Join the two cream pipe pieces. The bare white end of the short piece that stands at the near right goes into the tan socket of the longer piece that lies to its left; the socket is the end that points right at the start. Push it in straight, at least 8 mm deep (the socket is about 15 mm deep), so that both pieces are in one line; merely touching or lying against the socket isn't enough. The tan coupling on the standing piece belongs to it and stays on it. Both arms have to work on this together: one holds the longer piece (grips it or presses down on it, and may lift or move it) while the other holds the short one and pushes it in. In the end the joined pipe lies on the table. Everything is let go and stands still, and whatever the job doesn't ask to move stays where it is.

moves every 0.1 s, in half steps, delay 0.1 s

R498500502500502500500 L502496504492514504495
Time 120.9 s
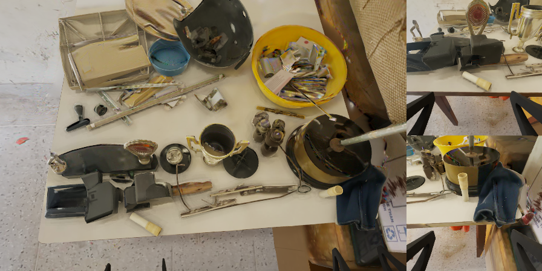C569 R590643245496539592600502504099e606638126 L476639240494535593600499507099e471638120

R496500506500506500500 L504490508484526505495
R489498509500506500492 L491474516485530511491
R483500509500506500492 L495460522489532511494
R485498513502506500491 L499462520489532509490
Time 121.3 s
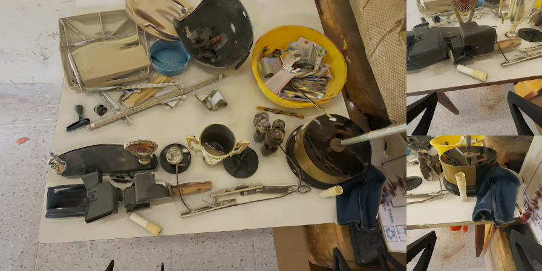C569 R591643245499539592600501500094e604638126 L477641240509548587599502489090e462636123

R483496515 L501470518487532509494
R483496515502504500493 L501474518485532509491
R485496515502506500495 L497478520485532509495
R481496517502506502493 L493488520481532509491
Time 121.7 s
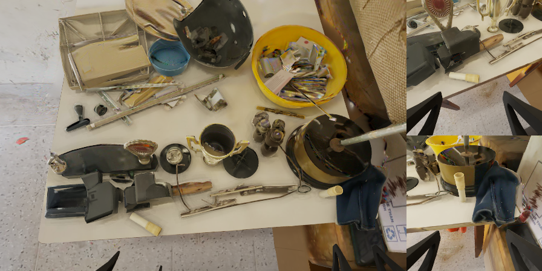C569 R590644246503539592600501496084e602639127 L478635242526558577594504465078e449630132

R481496517e495502524 L491492518479530509494
R483496517502504500493e501500524 L493488520481530509490
R485496517502504498500 L493488520481530509494
R491496520500504498494 L491494520483530511492
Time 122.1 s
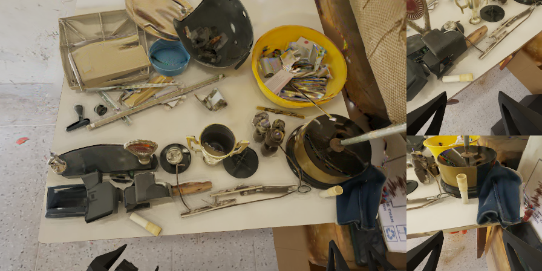C569 R587644248506539592600502492076e599639129 L479633243539569560582503443066e438623143

R489496519500506498500 L491496520485530513500
R483496519502506500494 L491504518491530518495
R479498517502504502495e497500526 L491508520497530520500
R483500519500504500493e505500526 L491512518499530520500
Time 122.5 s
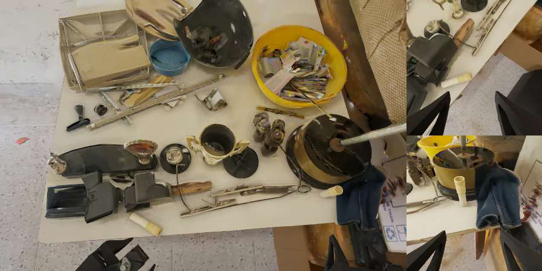C569 R587645250511539591599501487069e597640132 L480632245544578545566506425058e432615154

R485496521502502496500 L491512518501530520500e474452545
R493496522502504498494 L491512518503528520500e478454543
R489498519500504498500 L485514517503528524500
R485498521502506500495 L489514517503528522500
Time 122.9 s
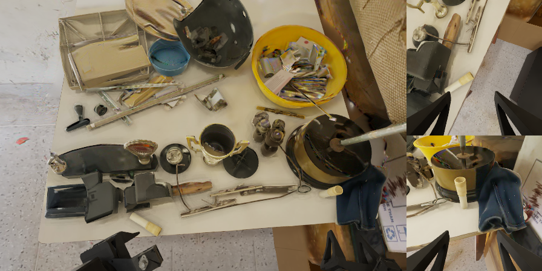C569 R586645253514539591599501484061e597640135 L480634247542583537545516412057e428607162

R481496523502506500500e498498534 L491512518503528522500
R481498523500504500494e504498534 L491510518503528522495
R483496525502500496500 L493508518503528522495
R495498524502504498495 L497508518503528520500
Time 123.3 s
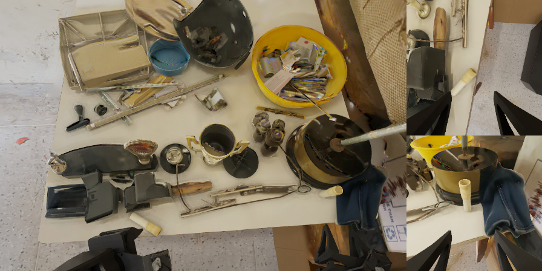C569 R584646256518538591598501480054e596640140 L479637248535589530521524405054e428602169

R493502522500506500500 L501508518503530518500
R489500523e498496534 L507508516503530518500
R485496525502504500500e502496536 L505506518503530518500e502460544
R485496525502502498495 L507504518503530518500e498448544
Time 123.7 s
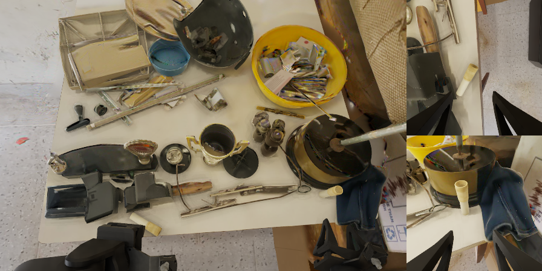C569 R584647259522539590597501476051e595639143 L479640250528592526496528404052e430598176

R495498524502504498495 L495504516505532524500
R493500522500504498495 L487506513505528522500
R489498521500504500500e500494532 L497504510503528520500e492436536
R487494517e507494528 L500496508503520514500e488436531
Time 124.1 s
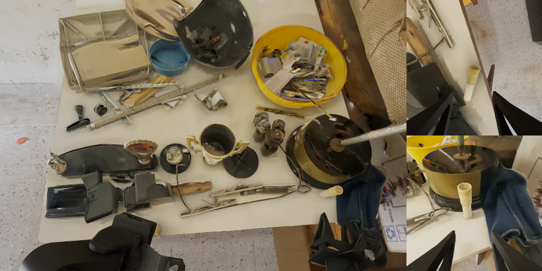C569 R583648262525539589596500473045e595639147 L480643252521595523472528408052e430591183

R485494519502500498500 L489492511505522518495
R499498520 L489500511505526518495
R497498518 L500498506503520514500
R497492512 L502492504504510508500
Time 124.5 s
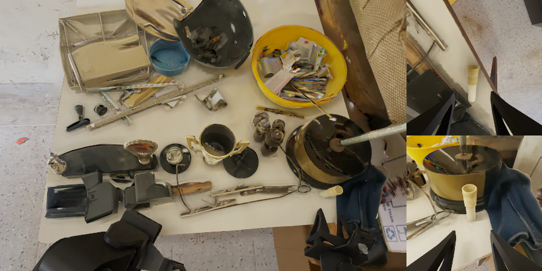C569 R582648264526539589596500472045e595638151 L479645254514597521455525415047e430581189

R498492508e507496514 L504492502e496480506
R498492508e507496514 L502490506e496480506
R495490510 L496486506
R502490508 L494490506
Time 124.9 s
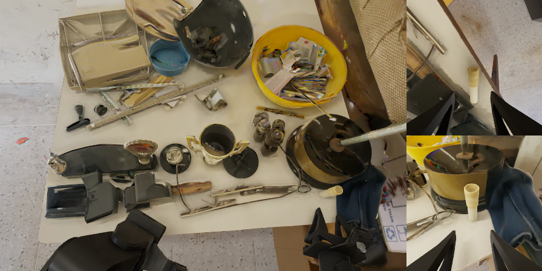C569 R581648264526539588596501472045e595638152 L480645254513597521452525416047e430579191

R502494506 L496494504
L500494502
L500494502
hold
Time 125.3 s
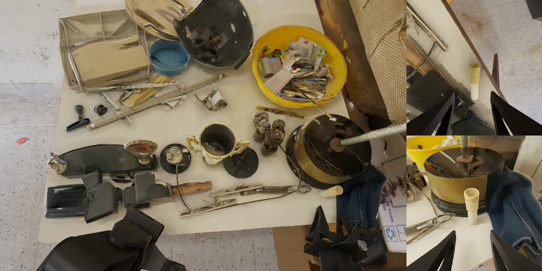C569 R581648265526538589596500472045e595638153 L479644254513597522452526416047e430578190

hold
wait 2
R505506516 L504522504
R509514528500502500500 L506540506
R510514533 L500546506
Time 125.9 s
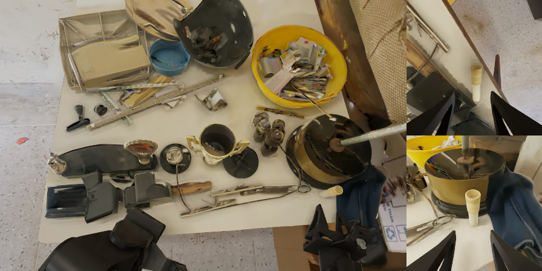C569 R581648267526537589596500472045e595637154 L480645255514596523451527417047e430578191

R513516525498502500495 L502546502
R511516519498502502495 L504542502
R511516517e513492521 L500542500
R509508511e515494517 L498536496e508504504
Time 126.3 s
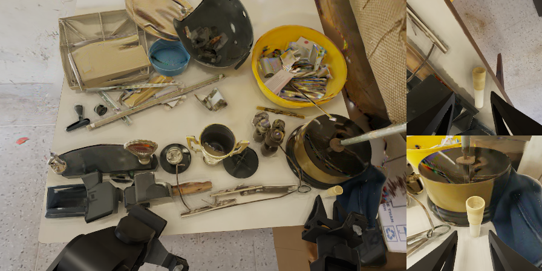C569 R583650272527538589596500471040e596636159 L480649257514596525451528418047e432578192

R505504510 L500534494e508504504
R501506510 L502530494
R499510512 L502526502
R501506512 L504528500
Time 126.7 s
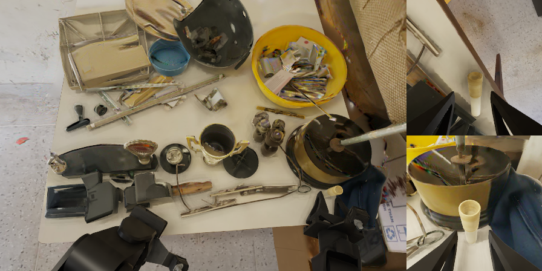C569 R584651274527538589596500471040e597635161 L480653257513596523451527417047e433578193

R501508512 L502530502
R502506506 L500524500
R502506502e506498506 L498520496
L498516496
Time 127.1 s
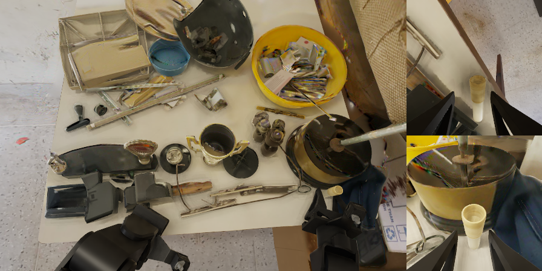C569 R584652276527538589596500471040e597634163 L481654258514596524451527417047e434579194

L498518496
L498516496
L498516496
L500516494
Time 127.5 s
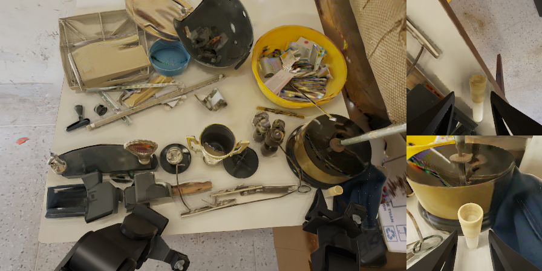C569 R585652276527538588596500471040e598634163 L481655258513596524451527417047e434579194

L500512496
L500506498
hold
hold
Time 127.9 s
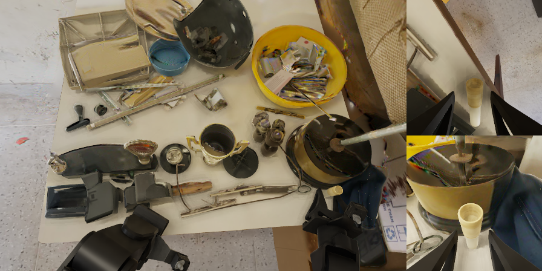C569 R585652276527538588596500471040e598634163 L481656257513597523452526416047e434580194

hold
R498496498500500500487 L500502500500500498481
R498494498502500500487 L500500500502500498481
R498494498502500500466 L498500500500500500463
R498498496500500500473 L498500498500500500475
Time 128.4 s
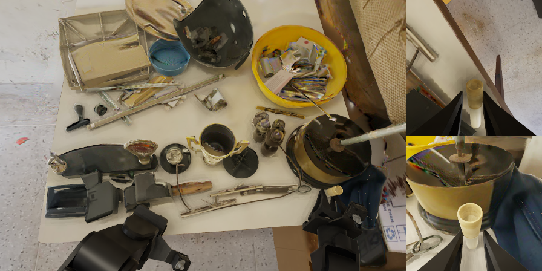C569 R585652276527538588596500471020e598634163 L481657257514596523452527417022e434580194

R498498496500500500487 L498496502502500500484
R498498498500500500489 L498498500500500500484
R496498498500500500487 L502498500500500500484
R498498498500500500487
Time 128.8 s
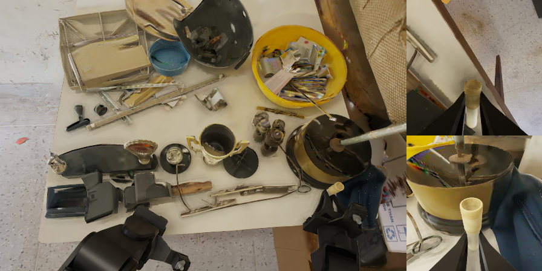C569 R585652276528538588595500470013e598634163 L481657257514596523452526417017e434580194

R498498498500500500487
R495464490500498502490 L502462494
R491430481500496504490 L502428492500498498490
R473418481507486514490 L536420502501486486490
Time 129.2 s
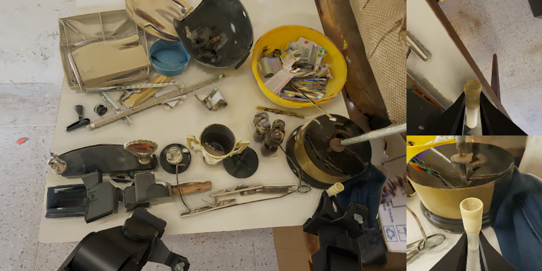C569 R583649275526541588596501471013e598634163 L480655255511597520452523415017e434580193

R463442478505478522490 L559428513501476482490
R455478476499476526490 L581462514499472478490
R457488480499476528490 L594500501491472474490e538542508
R459490482499476528490 L582516502489468477490e536534508
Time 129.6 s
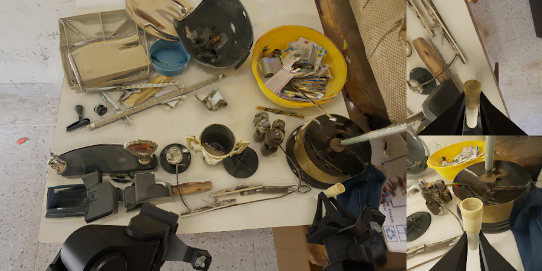C569 R573638272504541591598518487013e601635161 L492642257520595523471528409017e436585192

R465490482499478526490 L560512507491466485490
R467494484499480526490 L568512504489466479490
R463494484497480526490 L580508502491470479490
R463496484497478526490 L582504502491470479490
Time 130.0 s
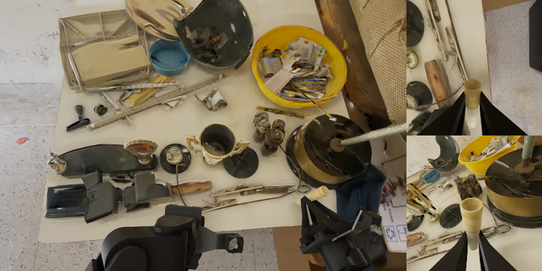C569 R561634270479540589592538505013e601635159 L506644258526594523497525403017e442592193

R459494484499478528490 L582502504491470478490
R467500486497482524490 L576502500491472479490
R473504487497484520490 L566502499493478482490
R477508489495486516490 L554500499495482484490
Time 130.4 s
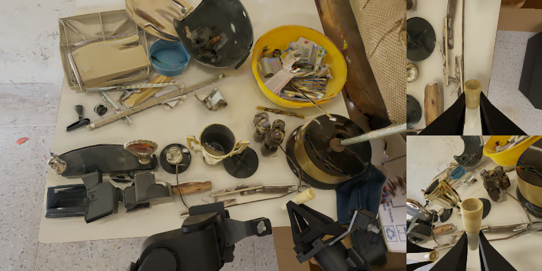C569 R552631267457533584582554520013e601635158 L520645259532591525521519404017e450600192

R490514493496494508490 L532498500497490490490
R492522496496498506490 L530496498496492492490
R486528493496498506490 L530494502498490492490
R482530491494498506490 L536496498499492490490
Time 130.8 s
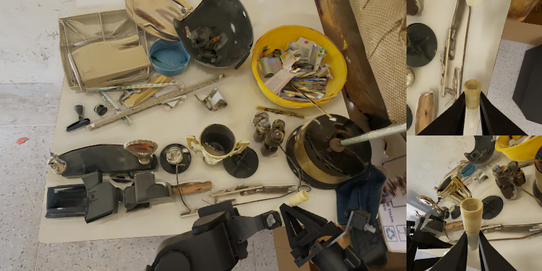C569 R548630266450530581577559525013e601635158 L525645260535590526531515406017e454603192

R482530491494496506490e500502494 L532496494498496492490
R484528491496496506490e504500494 L526494497498496494490
R488528491496496502490 L524492499498494494490
R494528492494498502490 L528492499498494492490
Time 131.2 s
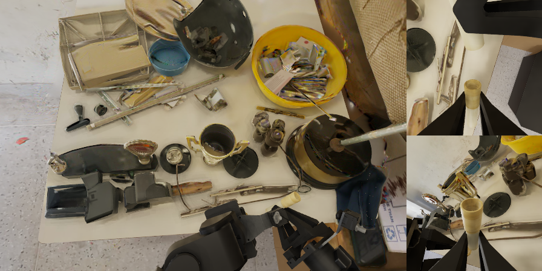C569 R544631265446528580573562527013e600636158 L529646260536589527536513408017e457605191

R494528492494498502490 L528496495498496492490
R494526492 L520496495500498494490
R496526494 L512494497
R500524494 L508492498
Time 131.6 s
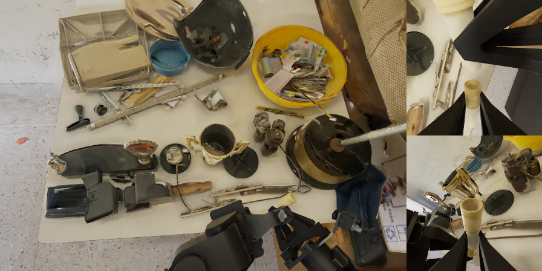C569 R543632265445528579572563528013e600636158 L531646259538589527540511409017e459607191

R500522494 L508492500
R500520494 L508492498
R500520494 L508494498
R500516494 L506496498
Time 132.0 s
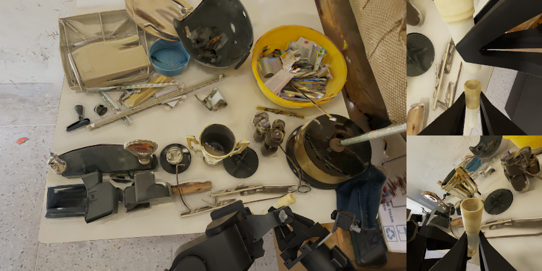C569 R543633265445529578572563527013e600636158 L532645260538588528540511409017e459607191

R500510498 L504500498
hold
hold
hold
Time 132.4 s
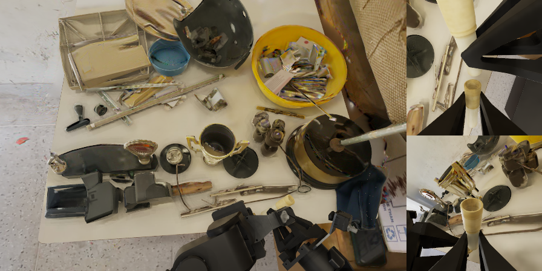C569 R543635264445530578572564526013e600636157 L532645259539588528540511409017e459607191

hold
R498498498506506506490
R496498498512512509490
R490508491511512511490
R490510491511512511490
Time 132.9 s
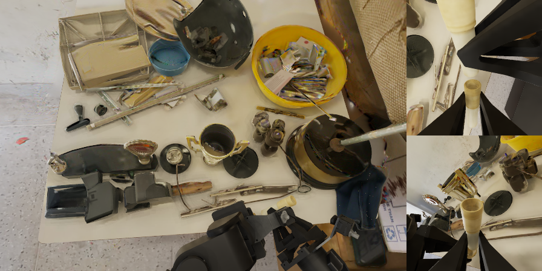C569 R542634264448522582571565527013e599637155 L533645259539588528540511409017e459607191

R500510496504508506490
R502508498e502500496
R506500502e506498502
hold
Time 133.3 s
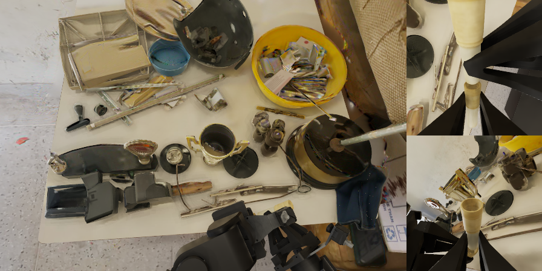C569 R541635263451518585569568526013e597638152 L533645259539588528539511409017e459607191

R506496502
R506498502
R506496502
R504498502
R502496502
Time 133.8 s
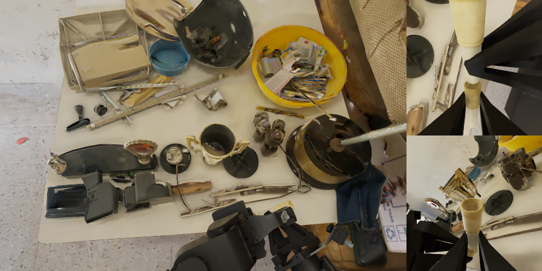C569 R542636263451518585569568526013e597637152 L533645259539588528540511409017e459607191

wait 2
R496504500
R494510500
R488512497
R486518497
R484518497e506498506
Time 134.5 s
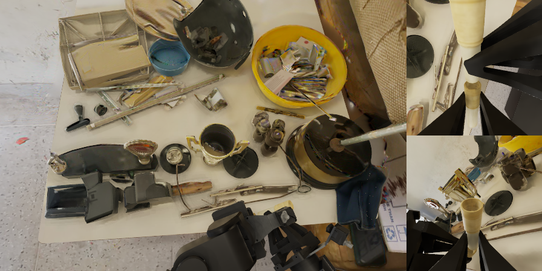C569 R542636263451517586569567526013e597637153 L533645259539588528540511409017e459607191

R486514497e506498506
R490510495
R498506500
R498504500
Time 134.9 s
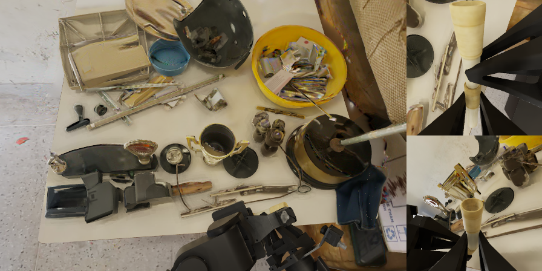C569 R540638263451517586569567526013e598637153 L532645259539588527540511409017e459607191

R498504500
R498504500
R498504500
R498504500
R498504500
R498504500
R498504500
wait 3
R496498500
R494494498
R490492495
R486488493
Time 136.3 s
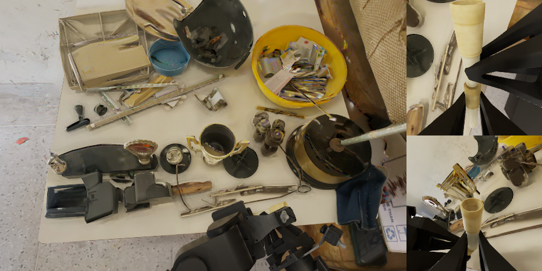C569 R540638263452518586570567525013e598637153 L532645259539588528540511409017e459607191

R486494493497498510490
R484496493495498522490e498500498
R486504495492500530490e494502496
R488512495493500524490
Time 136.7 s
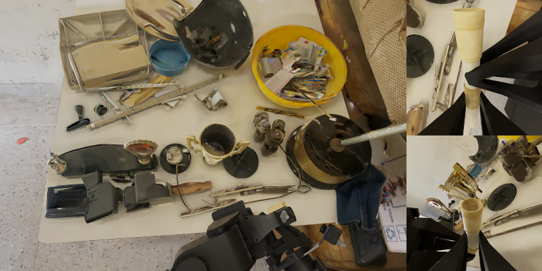C569 R539638263450516585563574523013e598637153 L532645259539588528540511409017e459607191

R494508498495500518490
R492508496493502518490
R488510495493502520490
R486512493493502522490e490502493
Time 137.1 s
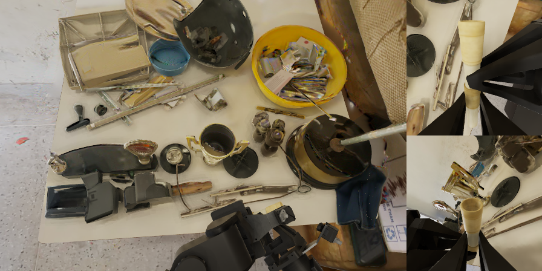C569 R538639263447512584553582521013e597637153 L532645260539588528541511409017e459607191

R490512493493502516490e500500498
R492512492
R494508494 L504498498
R494508494 L504498500
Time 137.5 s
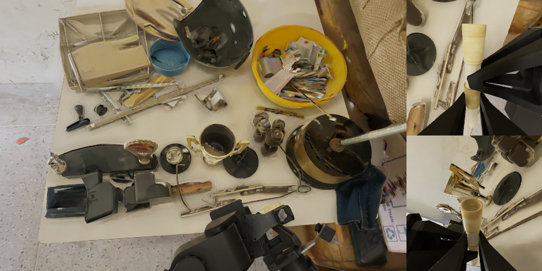C569 R537640263447509584545587519013e597637153 L531645260538588528541511409017e459607191

R494508494 L504498500
R494508494 L504498500
R494508494 L504500498
R494508494 L504500498
R496508494 L504498498
R496508494 L504498500
R496508494 L504498500
R496506496 L504498500
R496506496 L504498498
R496506496 L504498500
R496506496 L504498500
R498504496 L504498500
R496504496 L504498500
R496504496 L504498500
R496504496 L504498500
R498504496 L504498498
R498504496
R496504496
R496504496500498500531
R496504496500498500531 L504498500
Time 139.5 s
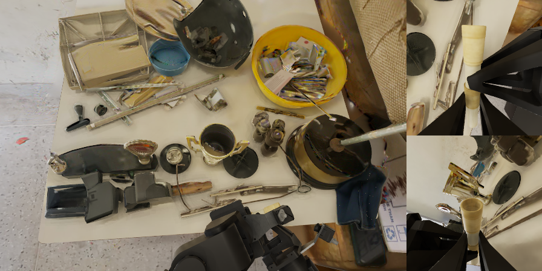C569 R537640263447510584546587518015e597637153 L532645260538588528541511409017e459607191

R496504496498498500526
R486490495502498502507
R484484495
R486484497
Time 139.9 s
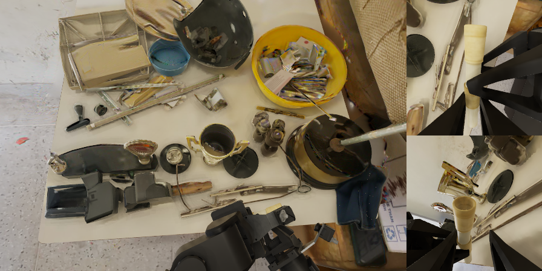C569 R538643263448512584547587517042e598637152 L532645260539588528540511409017e459607191

R486484495
R486484497
R486484495
R486484497
R486484497
R486484497
R486484495
R486484495
R486484497
R486484495
R486484497
R486484497
R486484495
R486484497
R496478468504498504500
R505472440504498506500
R505476444506496506500 L496500502
R517468449508496504500 L486504503495504512490
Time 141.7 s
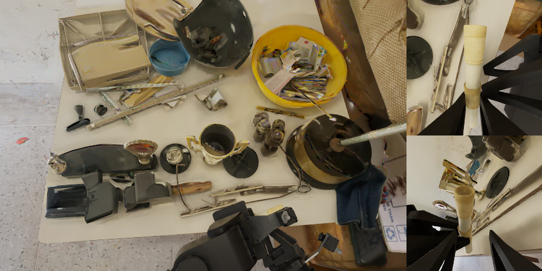C569 R538644256447513584546587516042e599638147 L534645259540587527539510409017e460607191

R552454467508504502500 L464516506489512527490
R565446481512506503500 L455516518491506526490
R577460482510508501500 L453520524491502526490
R577462482508506500500 L453528510489506527490
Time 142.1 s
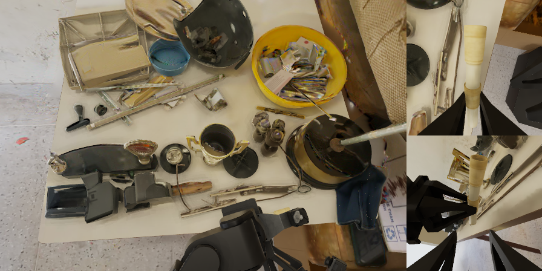C569 R541642246443511582543588518042e603639137 L535644259534592520529510405017e463603196

R575458482508506498500 L453528512489506525490
R556464499508508498500 L451522515489508527490e504450536
R535462512510506501500 L445526517484510535490e512438543
R525466515508506500500 L439530521486512541490
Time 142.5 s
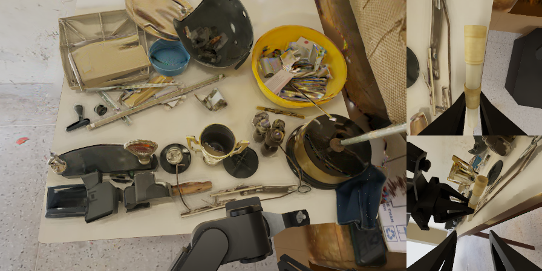C569 R548641241444512582544588517042e608638131 L533646258523597510517506402017e466597201

R525470515508506500500 L443532519486510535490
R523468515508506500500 L449530513489502525490
R523470515508506500500 L449530513493494518490
R519476513508504500500 L453526514497494512490e493474512
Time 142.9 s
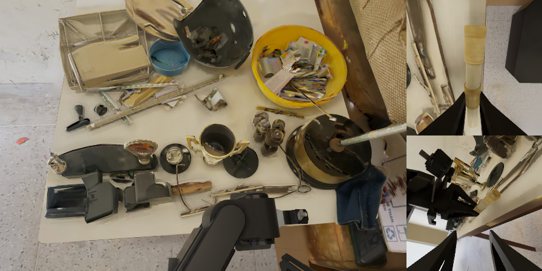C569 R549640241445511582544588518042e608638131 L531650259508600502506501400017e472590207

R512486509 L455526512497494512490e493472512
R510494507 L449522515499496514490
R506494506 L449524515499494512490
R502494504 L453522514499494514490
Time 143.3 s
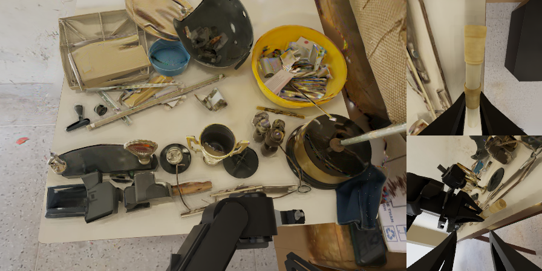C569 R551638242445510583544588519042e608638131 L530653259506600500505500400017e474587209

R502494504 L457516512499494512490
R500494504 L459512514499494510490
R500494504 L457508514500494508490
L455508516501492510490
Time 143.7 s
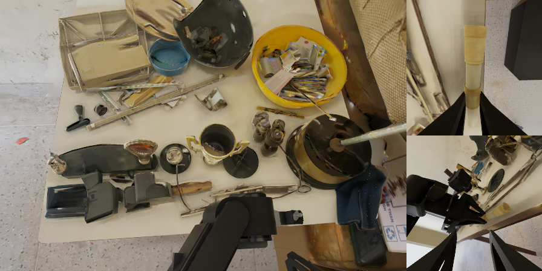C569 R551638242446509583544588519042e609638131 L530655259505600499504499400017e475587209

L455506516501492510490
L457506514501494510490
L467504510500496506490
L472504509500496504490
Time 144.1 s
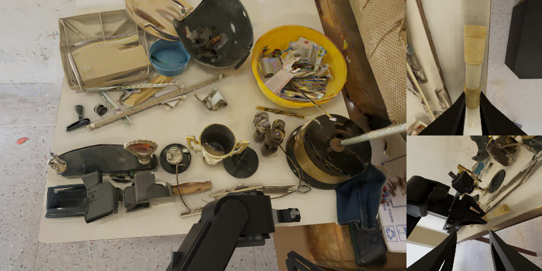C569 R551637242446509583544588519042e608638132 L529655259503600500505499400017e475586209

L478504505
L488502501
hold
hold
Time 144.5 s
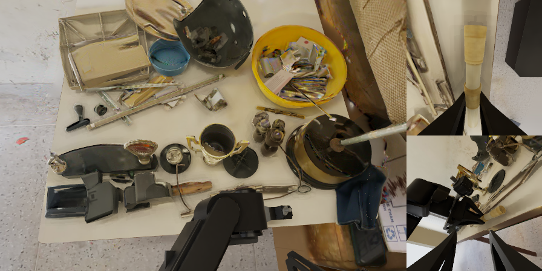C569 R551637242446509583544588519042e608638132 L525656260501600499507499400017e474586209

hold
L502500500500500500515
L502500500500500500515
L502500500500500500514
hold
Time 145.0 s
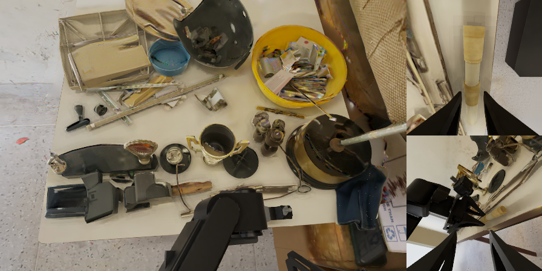C569 R551637242446509583544588519042e608638132 L525656260501600499507499400030e474586209

hold
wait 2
L502482498
L502462498
L516440495500502494505
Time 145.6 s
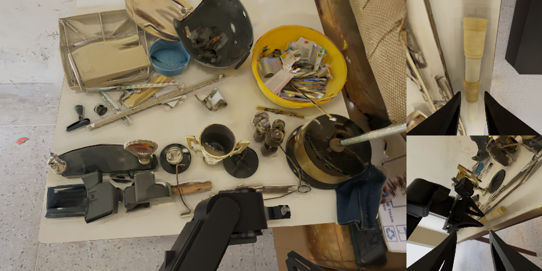C569 R551637242446509583544588519042e608638132 L524655260498600499508499400030e473586209

L518426497504504494505
L524416493504504494509e475456513
L529414487502504494506e477446517
L510442497508508504500
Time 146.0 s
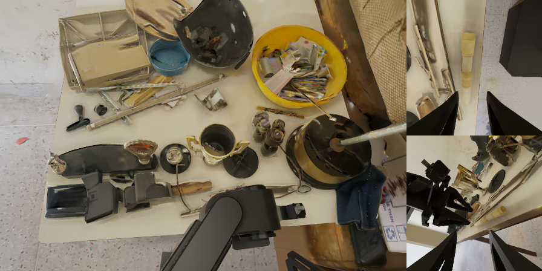C569 R551637242446509583544588519042e608638132 L527642259501600497510497401038e470582210

L512480493502506498500
L507502490
L502504492
L502504492
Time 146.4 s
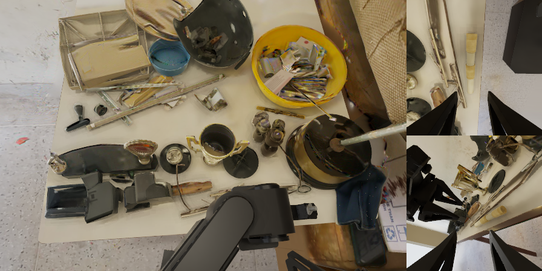C569 R551637242446509583544588519042e608638132 L528636259500600500508500400040e469577212

L502504492
L502504492
L502504494
L502504494
L500504494
L500504496
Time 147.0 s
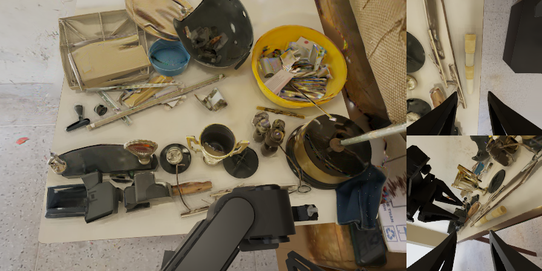C569 R551637242446509583544588519042e608638132 L528636259500600500507500400040e468577212

hold
hold
hold
hold
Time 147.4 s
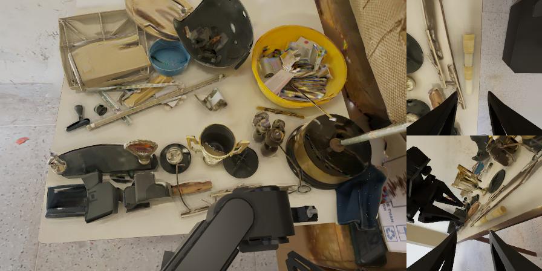C569 R551637242446509583544588519042e608638132 L528637258500600500507500400040e468578212

hold
hold
hold
hold
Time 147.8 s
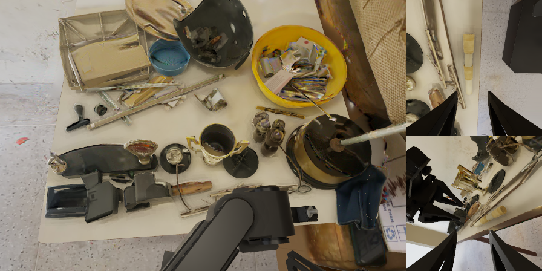C569 R551637242446509583544588519042e608638132 L528637258500600500507500400040e468578212

hold
hold
hold
hold
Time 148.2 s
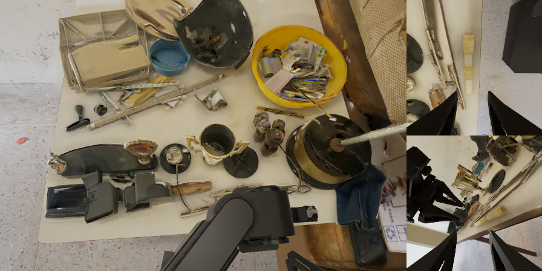C569 R551637242446509583544588519042e608638132 L528637258500600500507500400040e468578212

hold
hold
hold
hold
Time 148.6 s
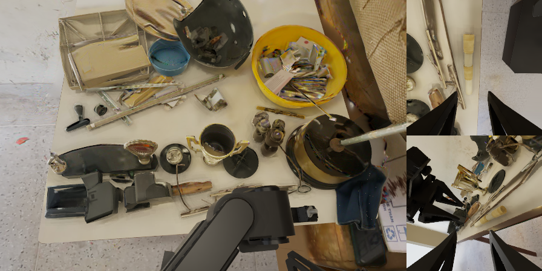C569 R551637242446509583544588519042e608638132 L528637258500600500507500400040e468578212

done
